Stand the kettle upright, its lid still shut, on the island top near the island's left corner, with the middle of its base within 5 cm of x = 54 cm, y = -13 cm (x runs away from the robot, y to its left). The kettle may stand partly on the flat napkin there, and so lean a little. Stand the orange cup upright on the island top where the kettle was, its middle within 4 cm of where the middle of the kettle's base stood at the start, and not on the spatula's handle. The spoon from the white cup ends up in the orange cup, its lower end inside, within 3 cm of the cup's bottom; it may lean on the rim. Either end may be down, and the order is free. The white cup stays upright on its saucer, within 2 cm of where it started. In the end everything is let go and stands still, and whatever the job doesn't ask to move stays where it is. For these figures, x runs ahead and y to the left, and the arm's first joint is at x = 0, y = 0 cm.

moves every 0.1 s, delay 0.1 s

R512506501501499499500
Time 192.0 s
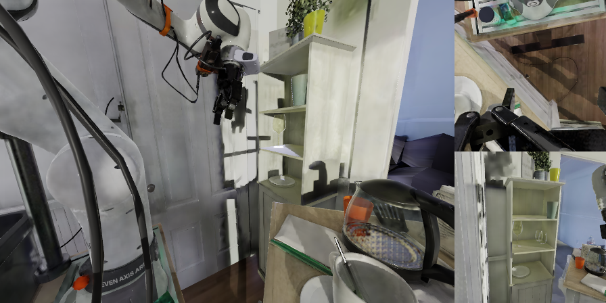C512 R497497361480594474455515588085e422435303

R525512502502497498500
R547522504503495497500
R565530503503493496500
R577536504503492496500
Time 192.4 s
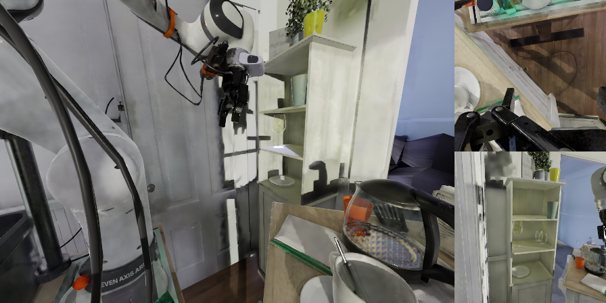C512 R506502363484596476453514587085e426433305

R583539504503491496500
R585539504503490495500
R586537505503490495500
R586534506503490495500
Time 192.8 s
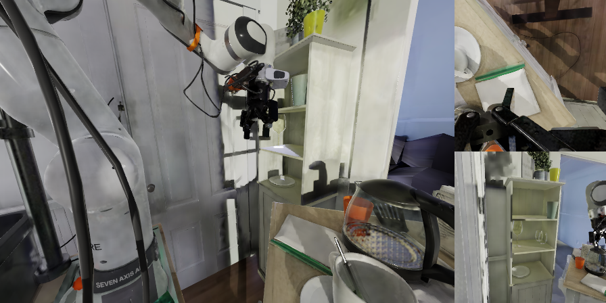C512 R529514365491598480447512584085e438431312

R586533507504490495500
R587533507504490495500
R588534507503490495500
R589535506503490495500
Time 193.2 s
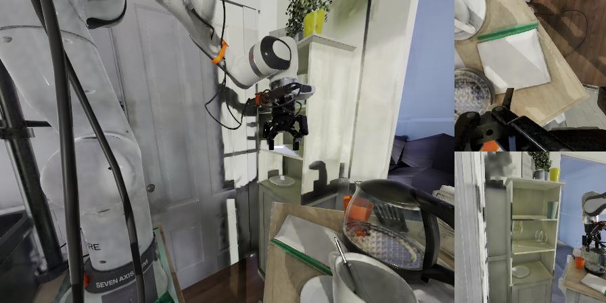C512 R552525368498599485440511579085e453431319

R589536507503490495500
R587539506503491495500
R584542506502492495500
R577549507502493496500
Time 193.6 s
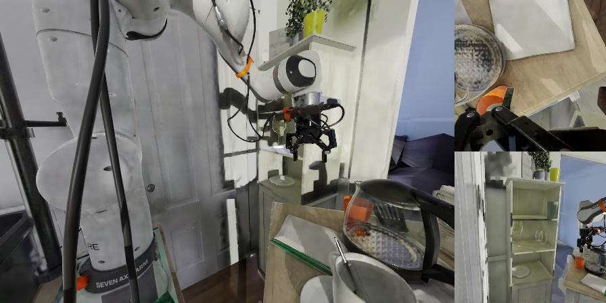C512 R575537369505599489435512575085e469435327

R572554507502494497500
R561555507502495499500
R553554506502496500500
R541543505
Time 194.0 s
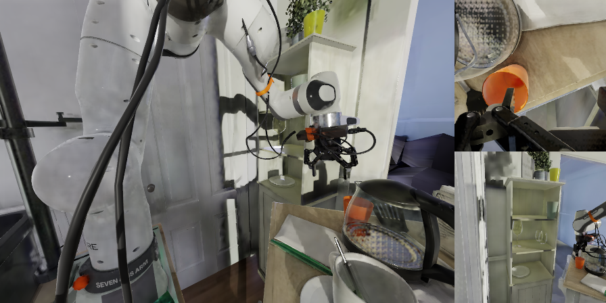C512 R592553371508599490431513572085e484443334

R532532504
R522517504
R514506504
R510499503
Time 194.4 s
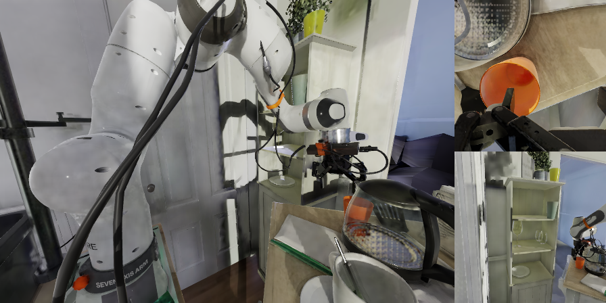C512 R598562371507599490431513571085e491449337

R507497503
R506497502
R505498501
R504499501
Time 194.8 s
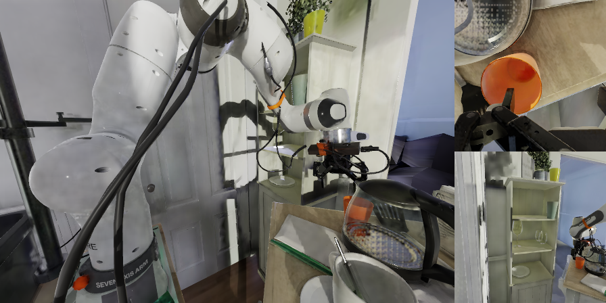C512 R599561372508599491431512571085e492449337

R502500500
hold
hold
hold
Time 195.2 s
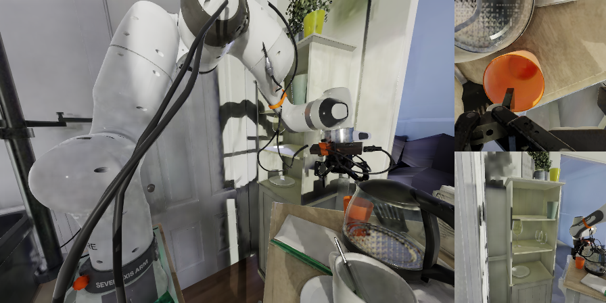C512 R600561372508599491430512571085e492449337

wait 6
R500486496
R500472492
R500447485
R497427479
R496420473500496501500
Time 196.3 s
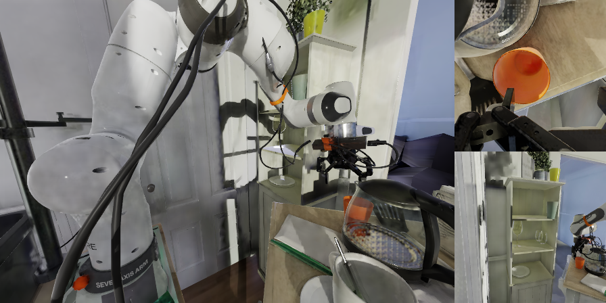C512 R602552369509599492430512571085e490447335

R494422470500492501500
R494439465500485502500
R494456462500479503500
R495477457500471505500
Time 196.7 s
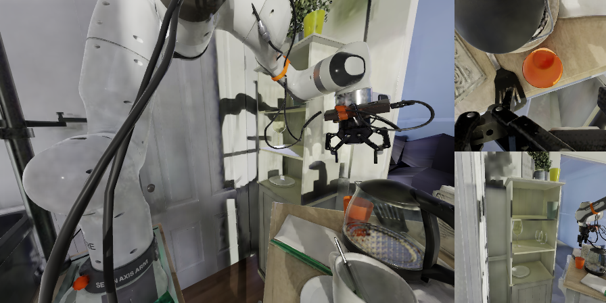C512 R603531360509599493422512562085e485443330

R496491453500465506500
R497501450501459506500
R497506449501456506500
R496508450501455506500
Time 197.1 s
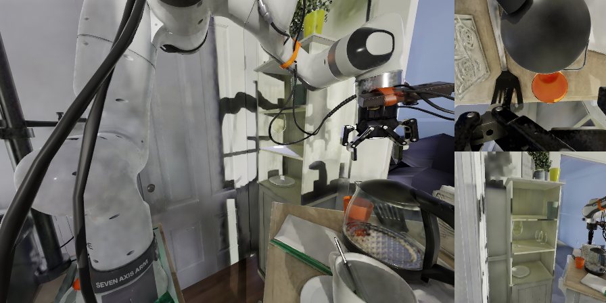C512 R605529344507600497404507528085e484441325

R495508451501455506500
R496508457501458506500
R497508462501462505500
R498507472501470504500
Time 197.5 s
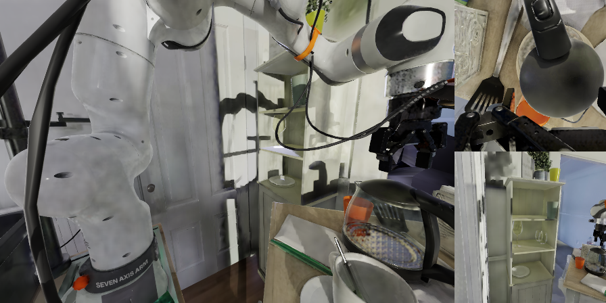C512 R605531329503600499401502485085e485441321

R499505480501477503500
R499503490500486503500
R499501497500492502500
R499500501500496502500
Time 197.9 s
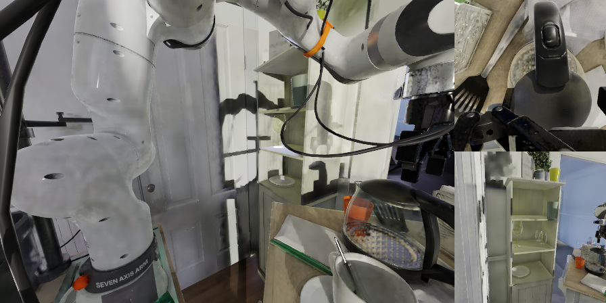C512 R605532323501600500406501467085e486442319

hold
hold
hold
hold
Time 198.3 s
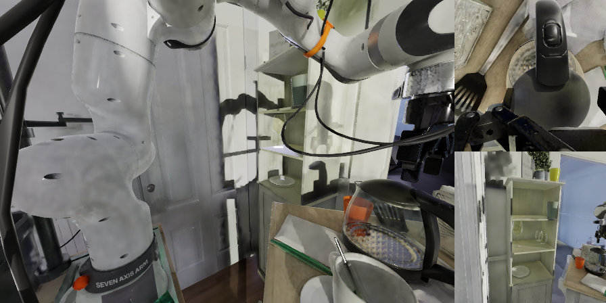C512 R604532324500600500406500465085e486442319

hold
hold
hold
hold
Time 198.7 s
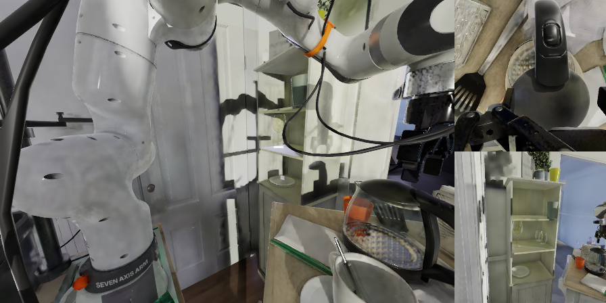C512 R605532324499600500406499465085e487442319

hold
R503505490
R506510481
R508518477500501500500
R509525478
R508532486
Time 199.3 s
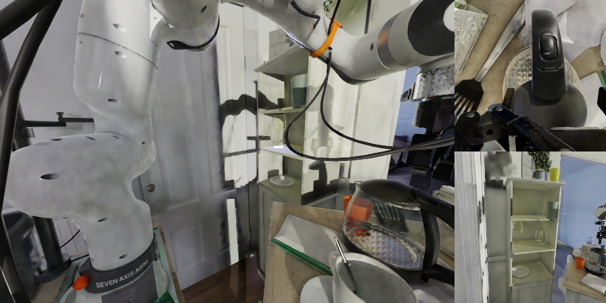C512 R605535318497600500406497465085e489444318

R508536494
R507538499500500497500
R505538500500500497500
R503533500500500497494
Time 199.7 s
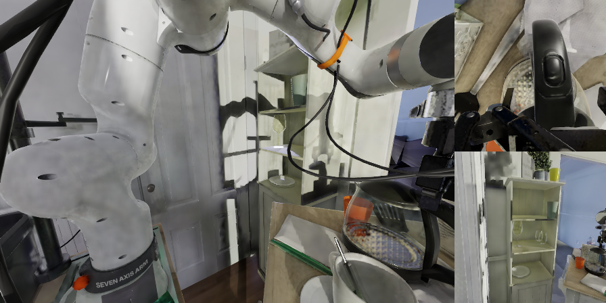C512 R607546317497600500406497466085e493446318

R501528500500500497494
R501518501500500497500
R501510501500500496500
R501505501500500496460
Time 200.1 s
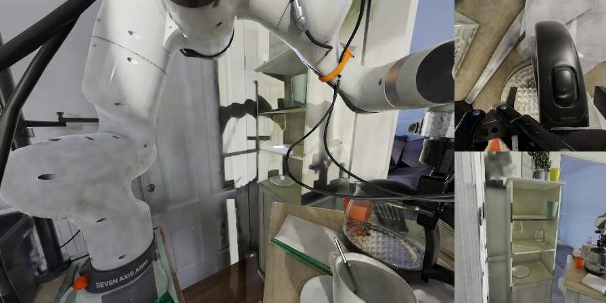C512 R607553316497600500406497466079e495448318

R500503501500500497460
R499502501500500497460
R499502501500500497460
R499502501500500497460
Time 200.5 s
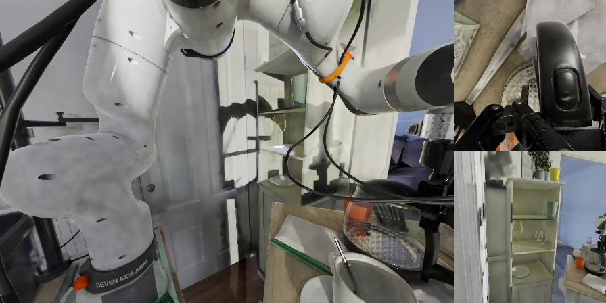C512 R607553316497600500406497466046e495448318

R499502501500500497460
R499501501500500497462
R499501501500500498462
R497491499500501499462
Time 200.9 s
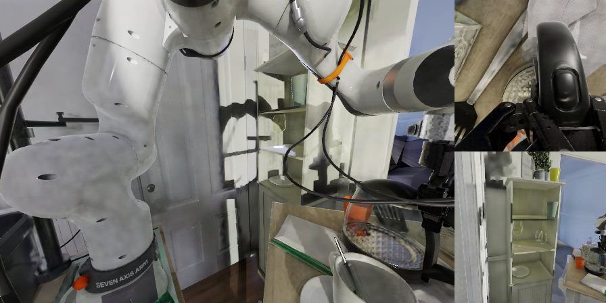C512 R607553316499600500406499465037e495448318

R495480497
R493473495
R491465492
R492466494
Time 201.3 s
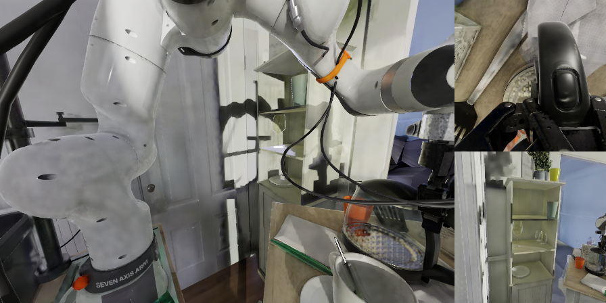C512 R607552315500600500406500466037e493447318

R493469496
R493474498
R493478499
R494480499
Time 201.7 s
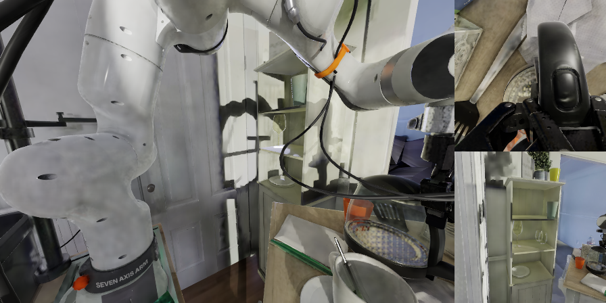C512 R606549315501600500406501466037e491445318

R495481499
R497486499
R500492498
R502498498
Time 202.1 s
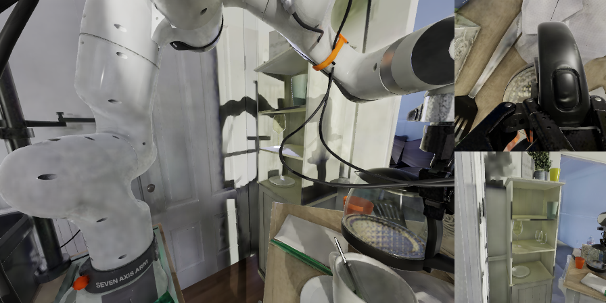C512 R604544315500600500406500466037e489444317

R503503498
R503504499
R503505499
R503504499
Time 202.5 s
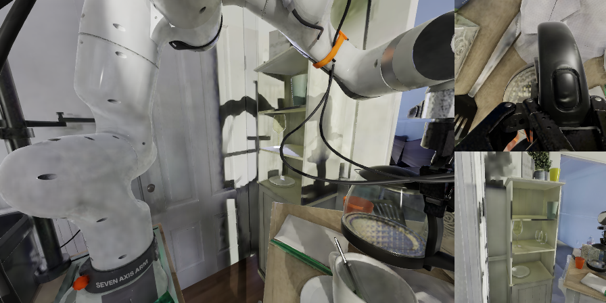C512 R604544314499600500406499466037e489444317

R504503499
R503502500
R503500500
hold
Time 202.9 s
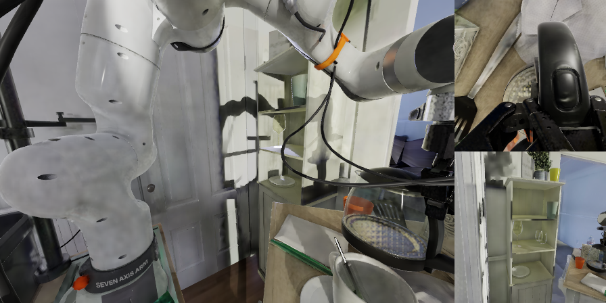C512 R605545314499600500406499466037e490444317

hold
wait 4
R487500505500502500490
R475499509500505500490
R458498516499509500490
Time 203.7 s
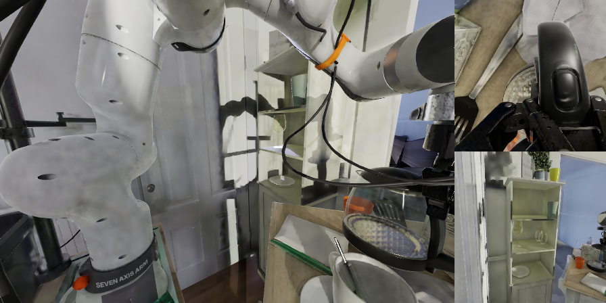C512 R604545315499600500406499466037e489444318

R445496522499512500490
R440494529499514499490
R439494534499514499490
R445495540499514498490
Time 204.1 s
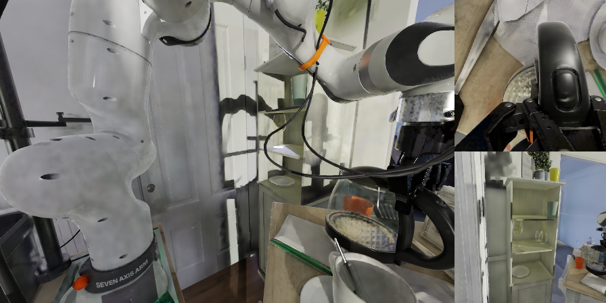C512 R589544323495600499403495478037e480439319

R452497544498514498490
R462499549498514497490
R469500553499514497490
R476501556499514497490
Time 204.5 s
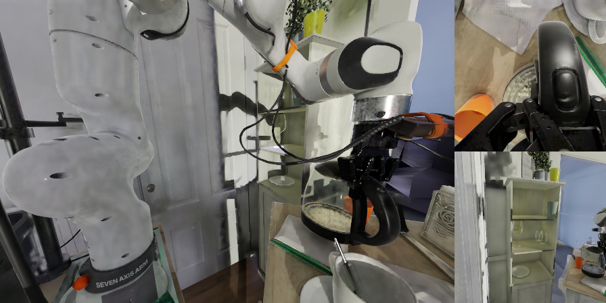C512 R580544335494600498401494488037e473436320

R481502556499514498490
R486504545499512497490
R489507534499510497490
R493511520499507497490
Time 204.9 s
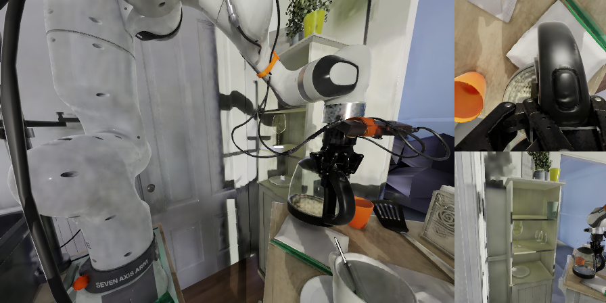C512 R574545351493600498400493498037e471435323

R497515510500506497490
R499519505500505497490
R501521503500504497490
R501517502500503497490
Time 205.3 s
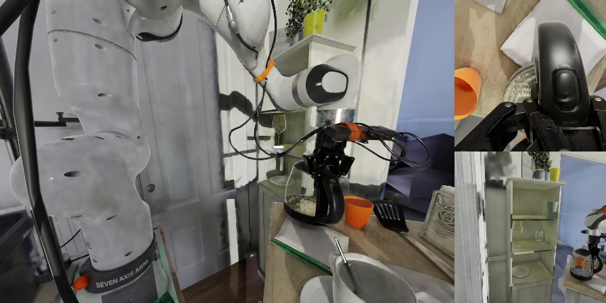C512 R573549353493600498400493501037e472436324

R501511502500503497490
R501506502500502497532
R501503502500502497532
R501503502500502497532
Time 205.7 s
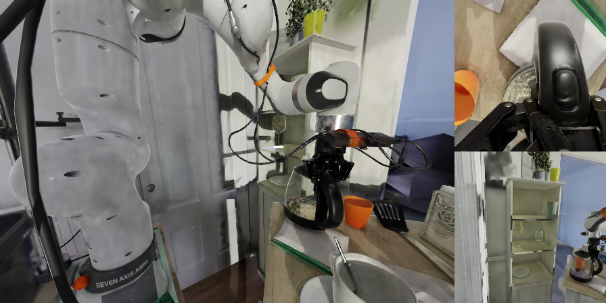C512 R574551353494600498400494501045e473436324

R499504501500503498524
R497507500500502499515
R495509499499502500505
R495508499
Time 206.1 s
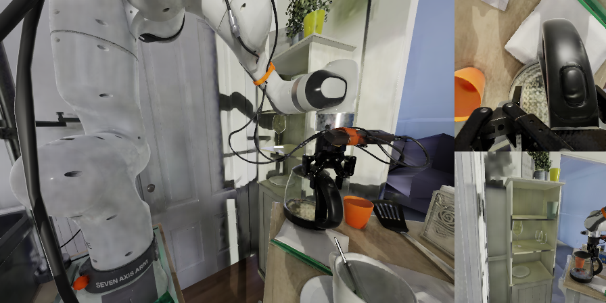C512 R574551354495600498400495503070e473436324

R496505499
R499502499
hold
hold
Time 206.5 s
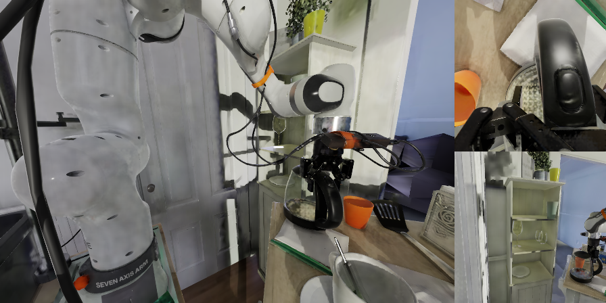C512 R573552354495600498400495503070e473436324

hold
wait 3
R501485500
R501472500
R500448500
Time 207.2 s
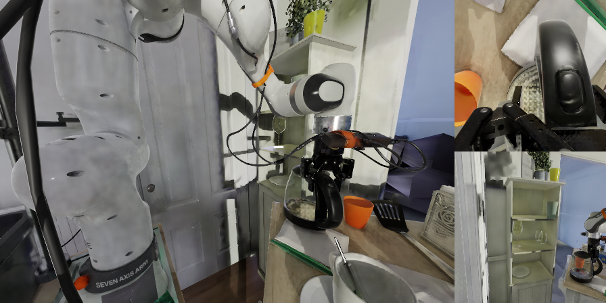C512 R574550354496600498400496503070e471435324

R497429499500499501500
R502432499501490500500
R507444499502481500500
R514468499502469499493
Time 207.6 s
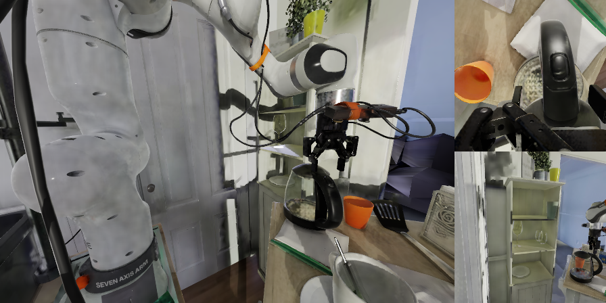C512 R576531354500600498400500498070e466434322

R521488499503461499493
R525499499503457499491
R529503500504455499500
R534504503505454498492
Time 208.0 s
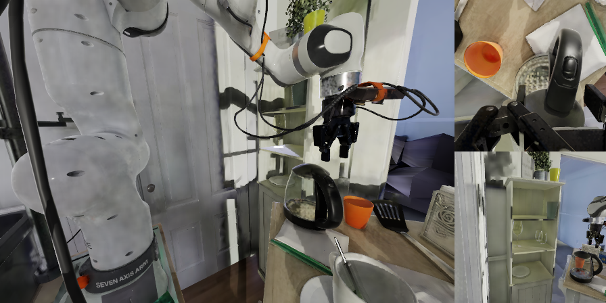C512 R581526352503600499408503460058e466433322

R536504504506453498500
R537508504507456498493
R537512504507458497500
R537526504506465498495
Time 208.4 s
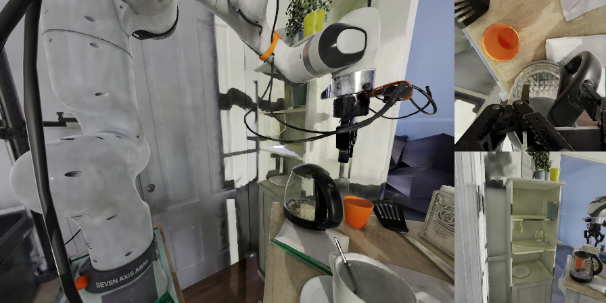C512 R589527352506600505434507425050e471435322

R536538504505471498500
R534557504504480500500
R533570505504486500500
R530574505504491501500
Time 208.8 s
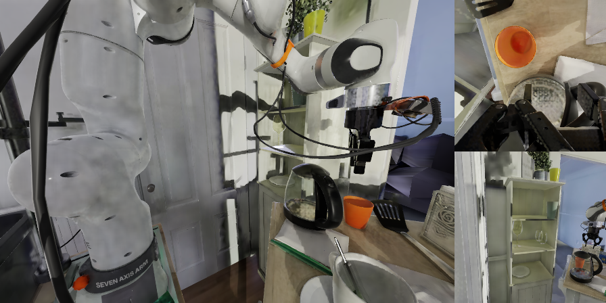C512 R597539352507600507453509412050e480439324

R528572504504495501500
R523557504504497501500
R520542505504498501500
R515524505504498501500
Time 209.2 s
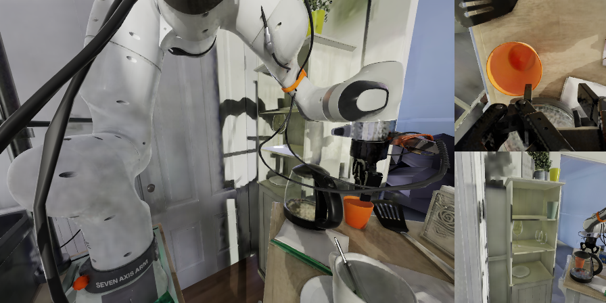C512 R603558352506600507455509411050e490445326

R511511506504498501500
R508505505504498501500
R506503505504498501500
R505504504504498501500
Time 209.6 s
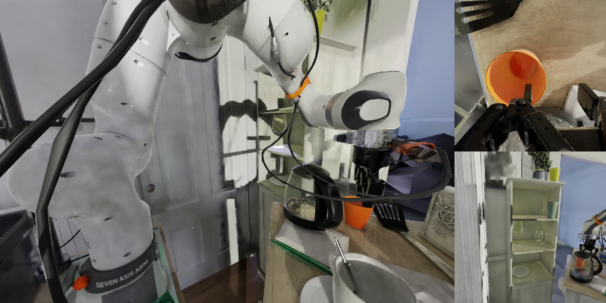C512 R604559352506600507456509411050e493447326

R504505504504498501500
R503505503504498501500
R502504502
R502502501
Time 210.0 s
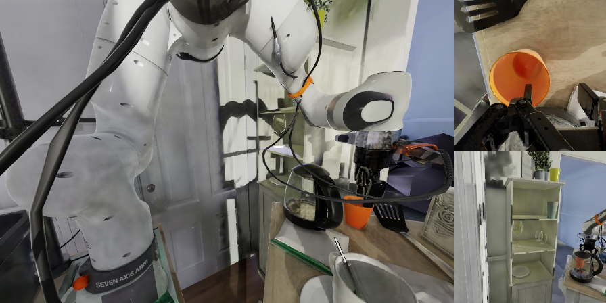C512 R605560353506599511457512410050e493447325

hold
hold
R498499501
R498499500
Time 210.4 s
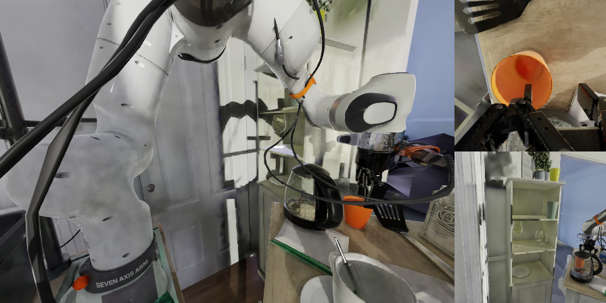C512 R606561353506599511458513410050e494448325

R498499500
R498499499
R498499499
R498499499
R498499499
R498499499
R498499499
R498499499
R498499499
R498499499
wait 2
R499507501499501500495
R500515502499501500495
R501524503499501500492
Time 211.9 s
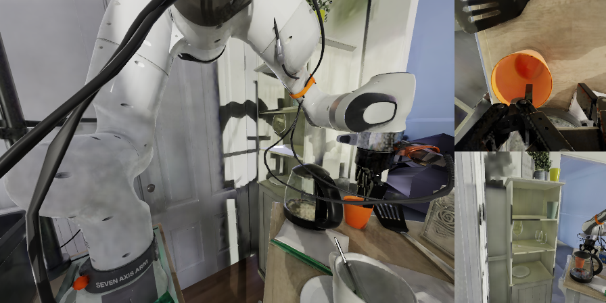C512 R605561353505599511457512410045e495448325

R502532504
R505533505500501499493
R507531506
R508523506
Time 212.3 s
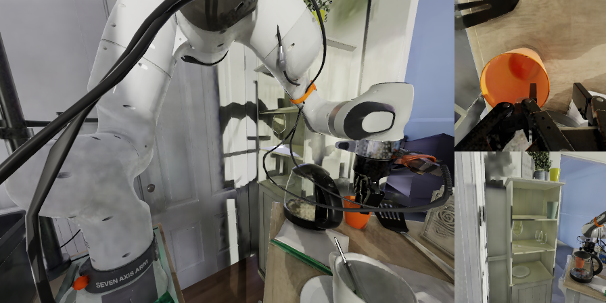C512 R604568353503599511457511410038e496450326

R508515506
R508510506500500497462
R508507506500500497462
R508506506500500497465
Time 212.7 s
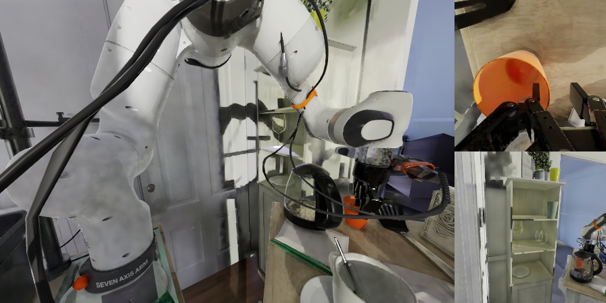C512 R604571353502599511457511410024e498451326

R508506506500500497476
R508506506500500497486
R506506505500500498495
R504498502
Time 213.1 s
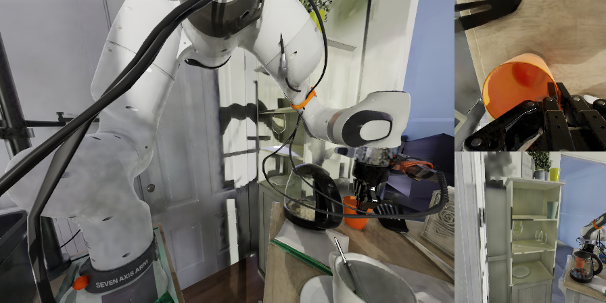C512 R605570354504599511458512410003e498451326

R503488501
R502482501
R502477500
R499480500e493493493
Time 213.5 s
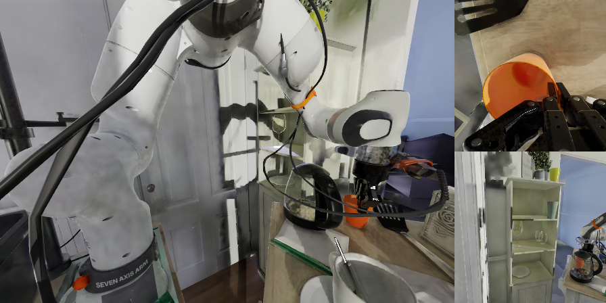C512 R607568355506599512458513410003e498451326

R496483499e493493493
R493487497
R493489494
R493490493498501502497
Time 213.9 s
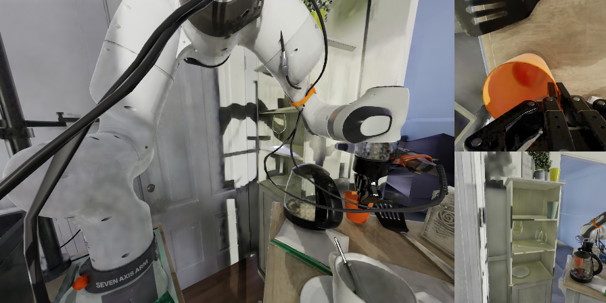C512 R608567356507599512458514410003e497451325

R493490493498501502497
R494491495
R495493497
R497496498
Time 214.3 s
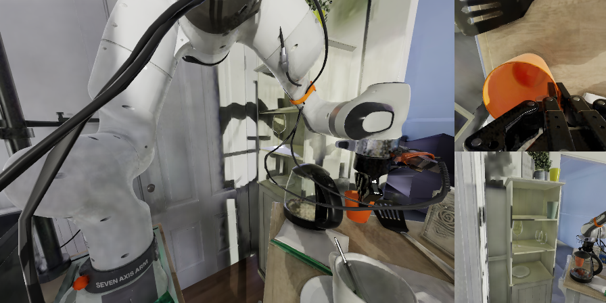C512 R606564355506599511457512410003e497450325

R498500499
R498502500
R499503500
R499503500
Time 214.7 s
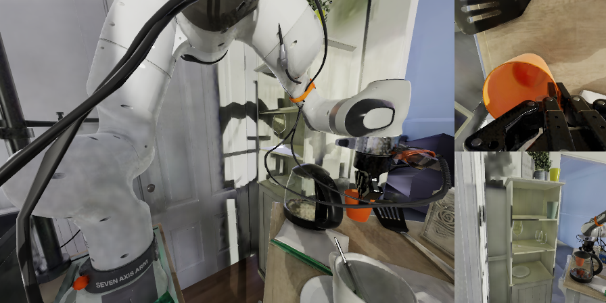C512 R606564354505599510457512410003e496449325

hold
hold
hold
hold
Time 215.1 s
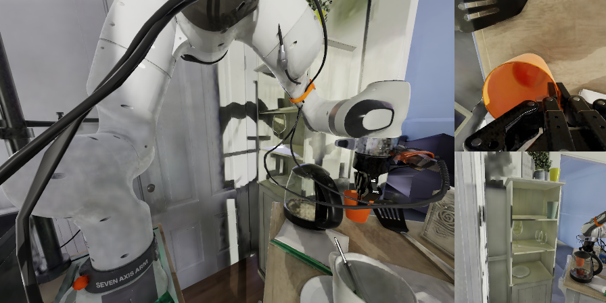C512 R605564354505599510457511410003e496449325

R502500500
R502500500
R502500500
R502500500
R502500500
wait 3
R496500488500503500497
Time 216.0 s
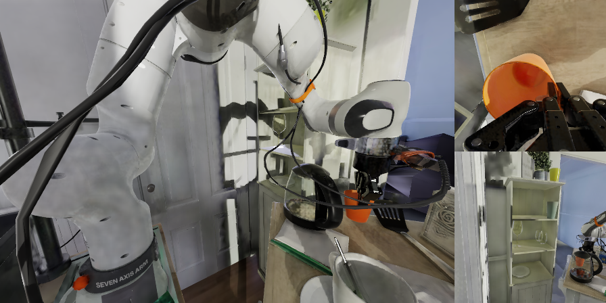C512 R606564354505599511457512411003e496449324

R491499476500507500497
R485499457500512500497
R479498444501516500497
R477501441501517500497
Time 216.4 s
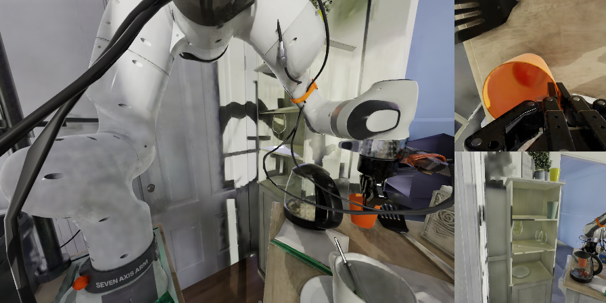C512 R604565344506599509450511414003e494448322

R476504444502517500497
R480508461502514500497
R484511476502510500497
R490513491502506500497
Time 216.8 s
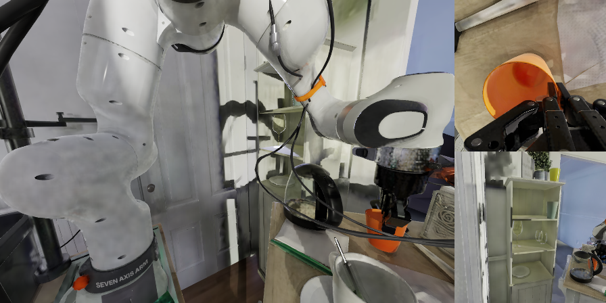C512 R599568328508599508438511422003e491445319

R494514499502504500497
R497510502502503500497
R500507502
R499507502
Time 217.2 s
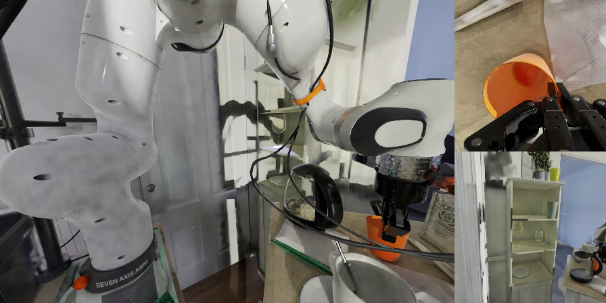C512 R598570327508599508437511424003e491445318

R499507502
R499507502501502501535
R499508502501502501535
R499508502501501501532
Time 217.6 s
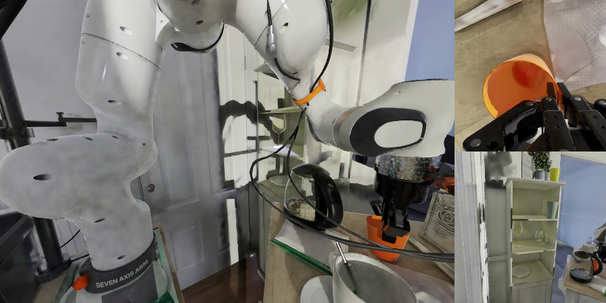C512 R598571327508599508436511424015e491445318

R501505502501501500523
R503502502501500500513
R503499502
R503498501
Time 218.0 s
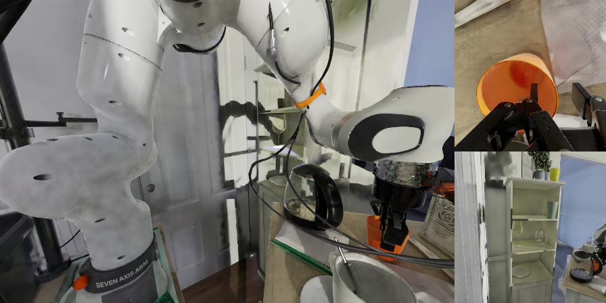C512 R597573328507599509435512425038e492446318

R503497501
R503498501
R502498500
hold
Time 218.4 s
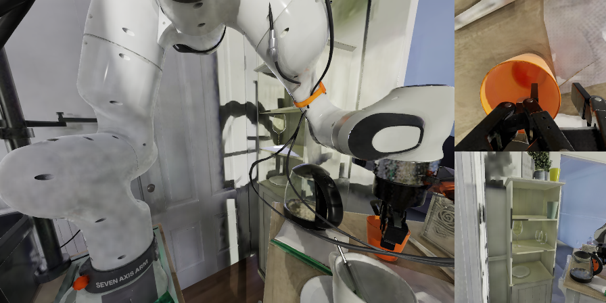C512 R598572328508599509435512425038e492446319

hold
hold
hold
hold
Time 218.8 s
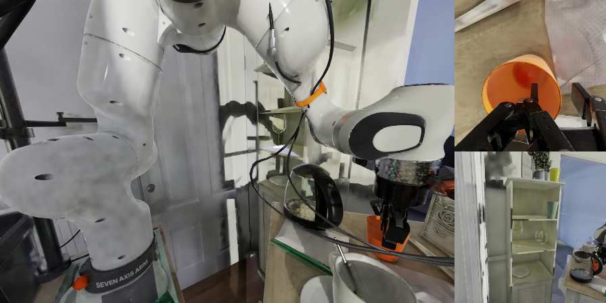C512 R598572328508599509436512424038e492446319

hold
hold
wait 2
R498487499
R497475498
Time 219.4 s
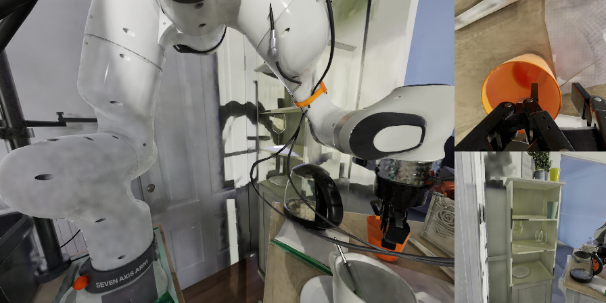C512 R598572328507599509436512424038e491445318

R488455494
R478439490
R460432484
R444432480499501499500
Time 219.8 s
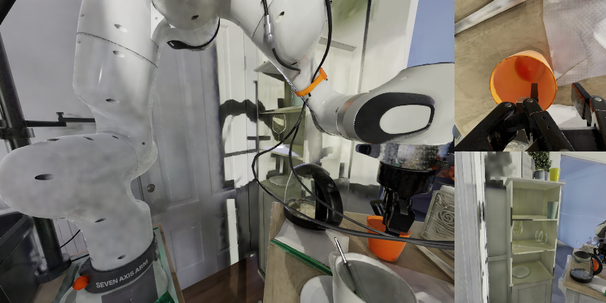C512 R597559326507599510436512424038e484441318

R429445476498505500500
R420458473497509502500
R413477471495515504500
R410491469493521505500
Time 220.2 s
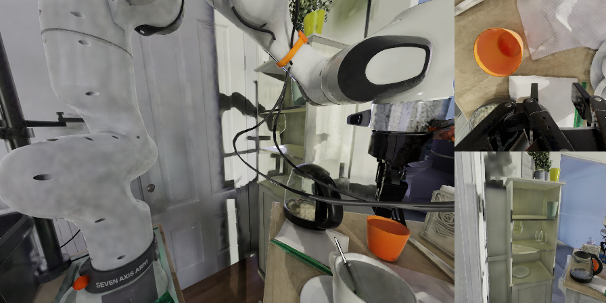C512 R580544320505599509431510428038e466434316

R416501471493523505505
R423506473492523504505
R439505478493519503500
R452504482494516502500
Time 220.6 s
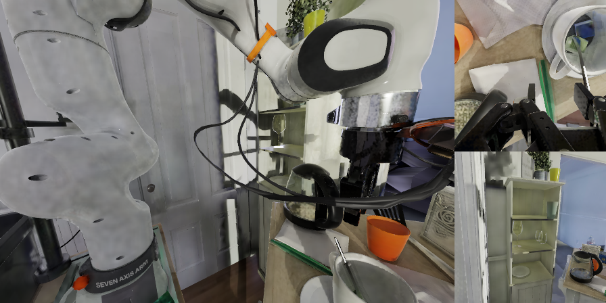C512 R560545313500600504418503443043e452431315

R468501487495511501500
R480500490495507500500
R487499492496504499500
R491499494496503499500
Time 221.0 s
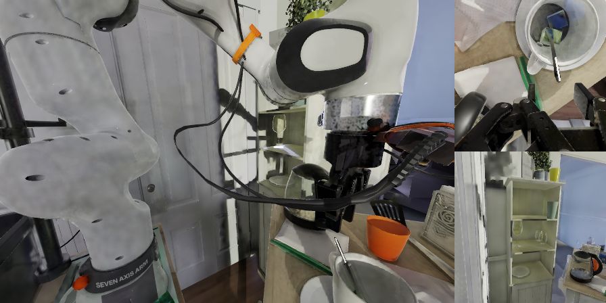C512 R554546311499600503414501449043e446430315

R492499494496503499500
R492499494496503499500
R493499495496502499500
R495499497
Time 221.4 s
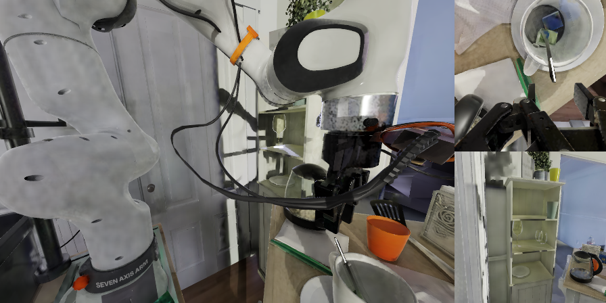C512 R552546310499600501413499451043e444430316

R498499498
hold
R502501499
R503501500
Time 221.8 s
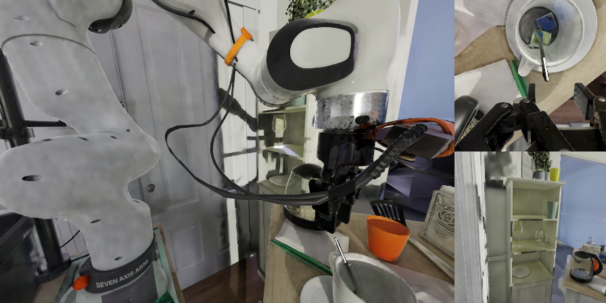C512 R551545310499600499413499451043e442430316

R504502500
R504501500
R503502500
R503502500
R502502500
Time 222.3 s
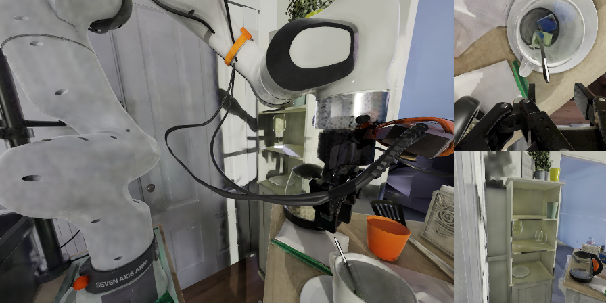C512 R551545309500600499413500451043e442430316

R502502500
hold
hold
hold
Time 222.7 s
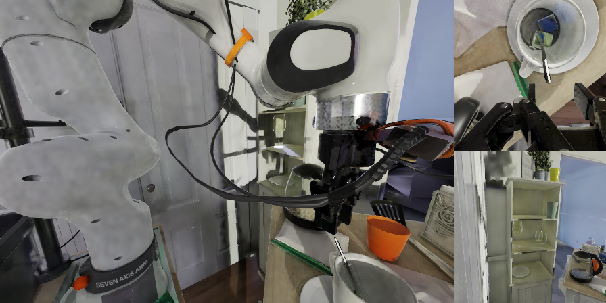C512 R552546309500600499413499451043e443430316

hold
hold
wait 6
R501508499501495500500
R503516497501490500500
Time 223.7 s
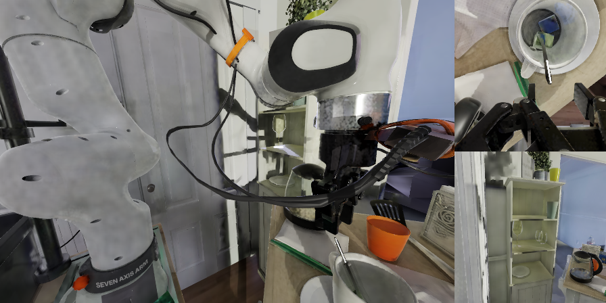C512 R552546309500600499413500451043e444430316

R504524497501490500500
R504529497501492500500
R502530498500496500493
R500529500500497500493
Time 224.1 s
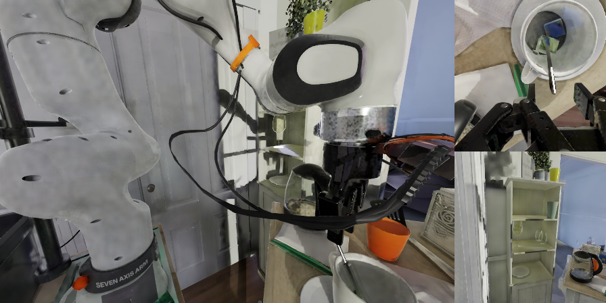C512 R554552309499600500417499444041e448431316

R499520500500498500495
R498512500
R498506500
R498502500
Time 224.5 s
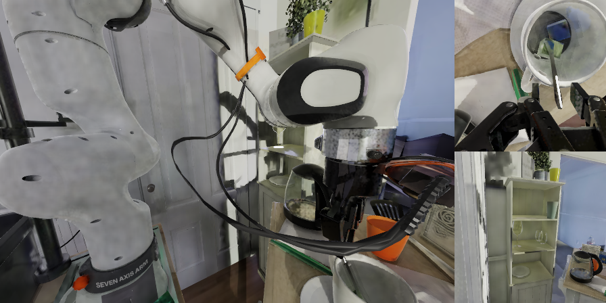C512 R554557308498600499417498444035e453431315

R498501500500499498464
R497502500500499498464
R497502500501499499468
R496502500501499499478
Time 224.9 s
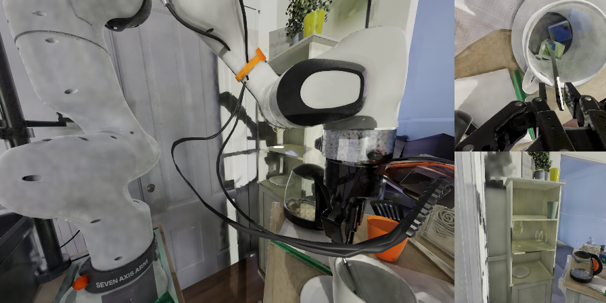C512 R554558308499600499418499443012e453431315

R497500501501499499488
R498499502500500499492
R497490502500500500492
R497482502500500500492
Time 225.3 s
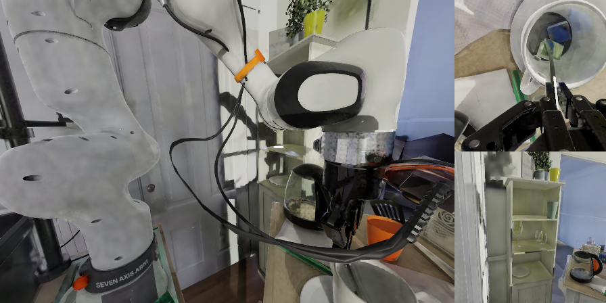C512 R554558308500600500418500442008e452431315

R497466502
R495452501
R495441500
R496436500
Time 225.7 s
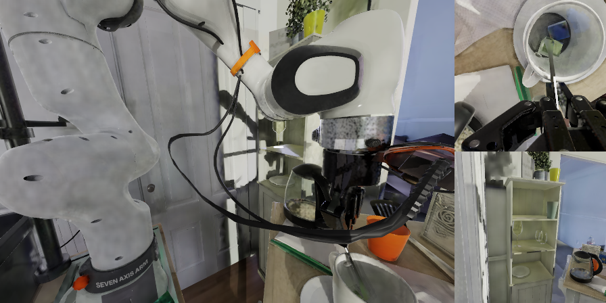C512 R554549309501600500418501442008e446430315

R496445500
R496457500
R497474500
R497486500500501503492
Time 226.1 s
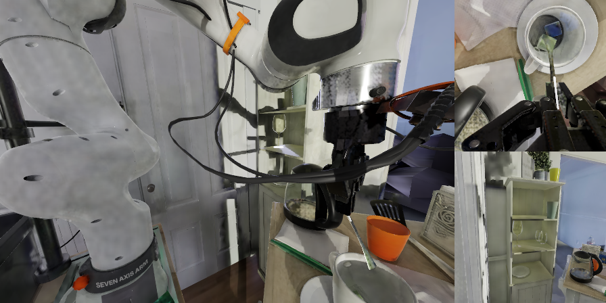C512 R554535309503600500418502442008e439431316

R498493500500501503492
R498496500500501504492
R498496500500501504492
R498496500500501504492
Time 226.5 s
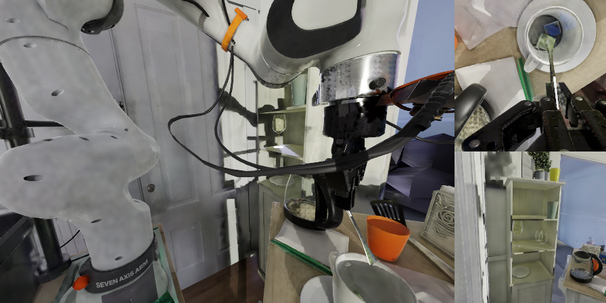C512 R553534309502600500418501442008e438431316

R500496500
R502497500
R502499500
R502501500
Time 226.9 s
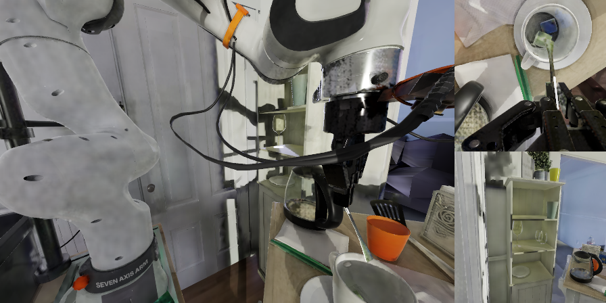C512 R553533308500600500418500442008e438431316

R501502500
hold
hold
hold
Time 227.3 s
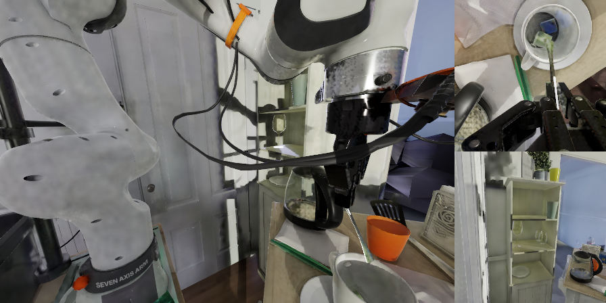C512 R553534308499600500418499443008e439431316

hold
hold
R511500508
R523501516
R543503530
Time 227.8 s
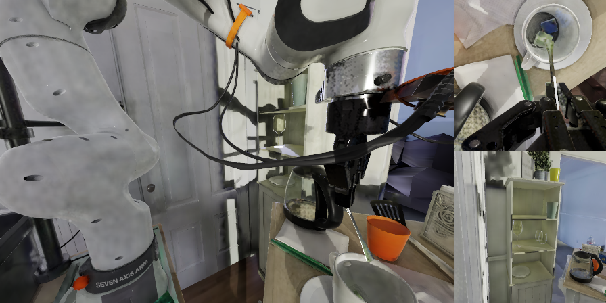C512 R554533310499600499418499443008e442431316

R560506540
R573509548
R581511551
R584512551
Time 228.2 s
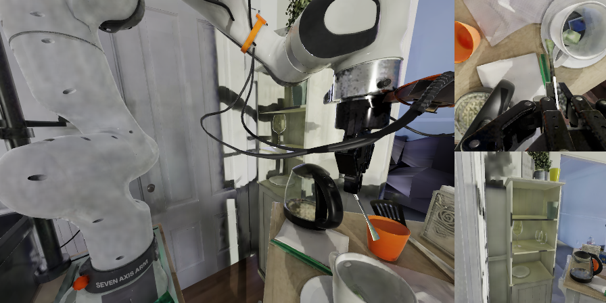C512 R570533323500600498418499443008e455432317

R585512550
R575517543
R565521536
R547533523
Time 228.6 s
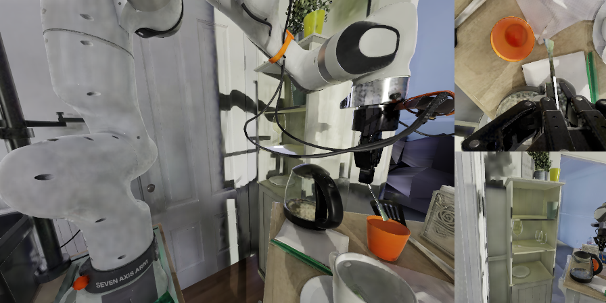C512 R591537337501600500418501443008e475437320

R533542513
R519550505
R513554502
R510549500
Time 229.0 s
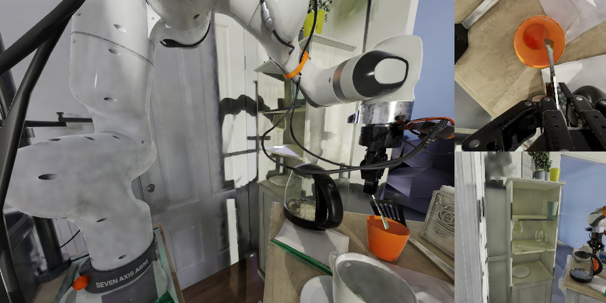C512 R597549341497600500418498443008e487442321

R507543500
R505535500500499497492
R504529499500499497492
R503519499500499497492
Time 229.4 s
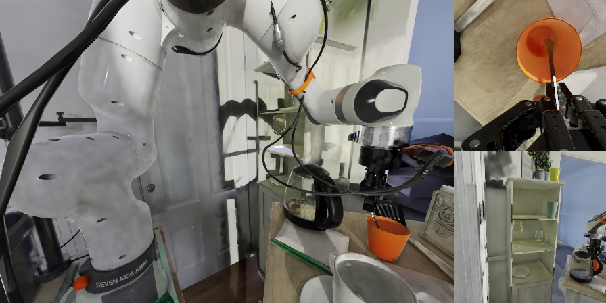C512 R598561341497600500418498443008e492446322

R502511498499499497492
R502505498499499497492
R502503498499499497492
R502502498500500497492
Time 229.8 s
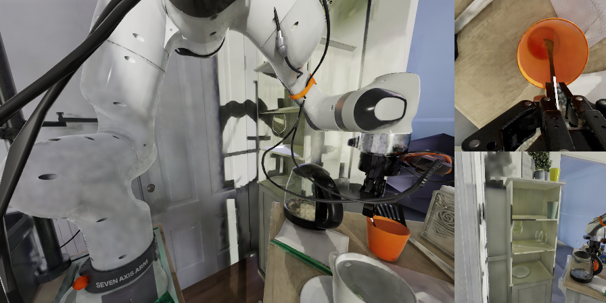C512 R598563341497600500418498443008e493447322

R501502498500500497492
R500502498
R499502498
R498500498
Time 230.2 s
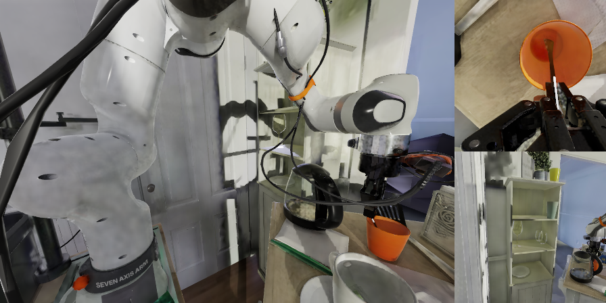C512 R599564341499600500418500443008e493447322

R498498499
R498497500
R499497500
R499498500
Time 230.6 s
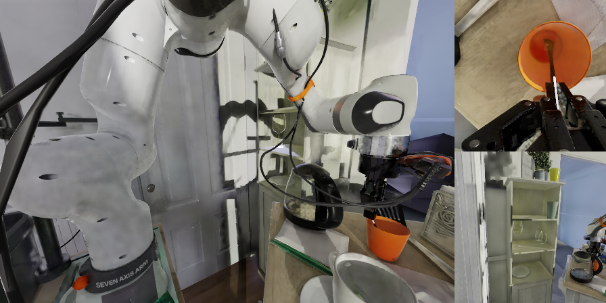C512 R599564341500600500418500443008e493446322

hold
hold
hold
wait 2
R500501500500500500524
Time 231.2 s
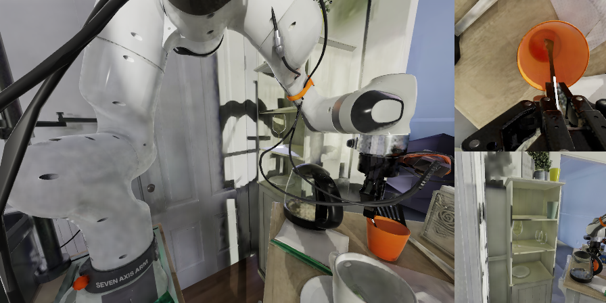C512 R598564341500600500418500443008e492446322

R500501500500500500524
R500501500500500500523
R501501500500500500513
R501486500
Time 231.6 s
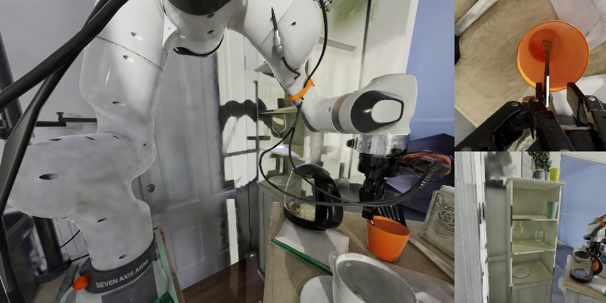C512 R598564341500600500418500443032e492446322

R501472500
R497447496500500500511
R493426491500500501511
R488419487500500502520
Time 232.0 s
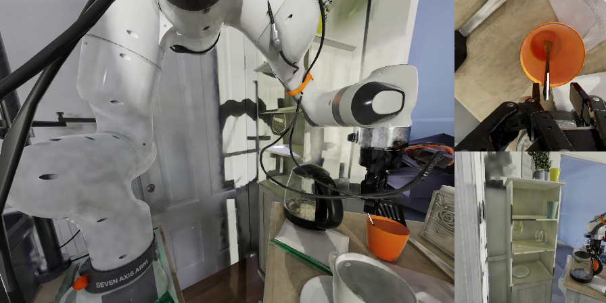C512 R599554340501600500418501443043e488443321

R486420485500499502512
R487439488501499502516
R489456491501498502506
R492477495502498503505
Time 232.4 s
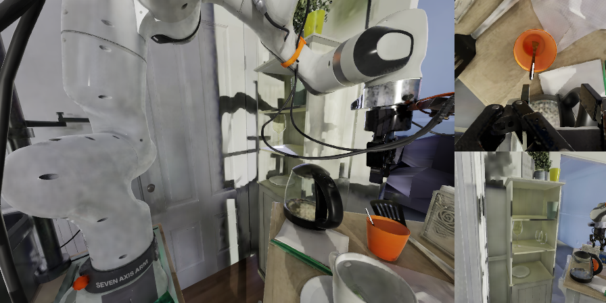C512 R596532336503600498417501444060e479438320

R495491498502498503500
R498498499502498503500
R499500500502498503500
R499500500502498503500
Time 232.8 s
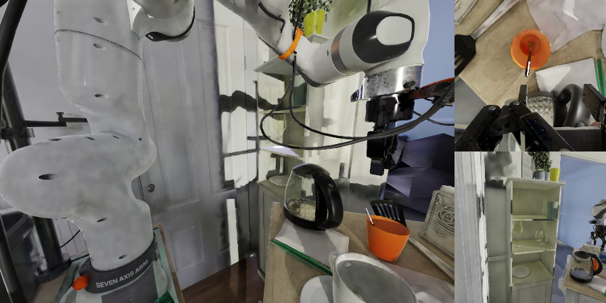C512 R595530335503600498417501444060e477437320

R499500500502498503500
R500500501503498503500
R502499502502499502500
R503500503
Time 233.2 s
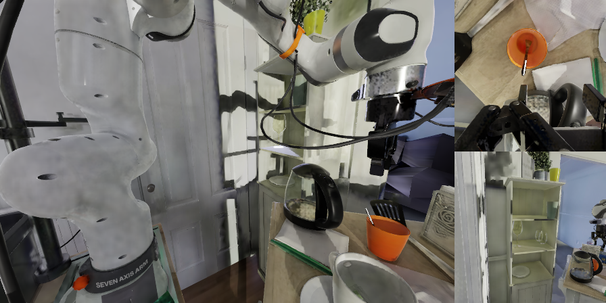C512 R594530334500600499418500443060e478437320

R503500503
R502501503
hold
hold
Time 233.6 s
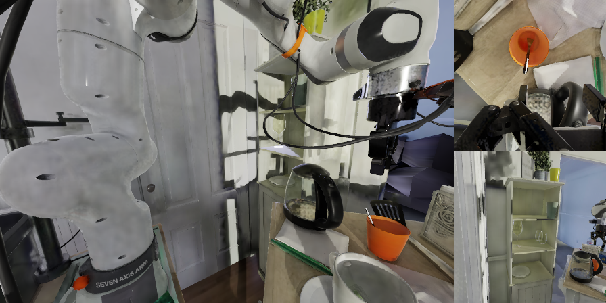C512 R595530335500600500418499443060e479438320

hold
hold
hold
hold
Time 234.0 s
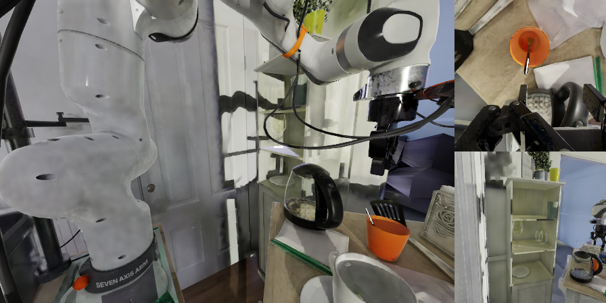C512 R595530335500600500418499443060e479438320

done
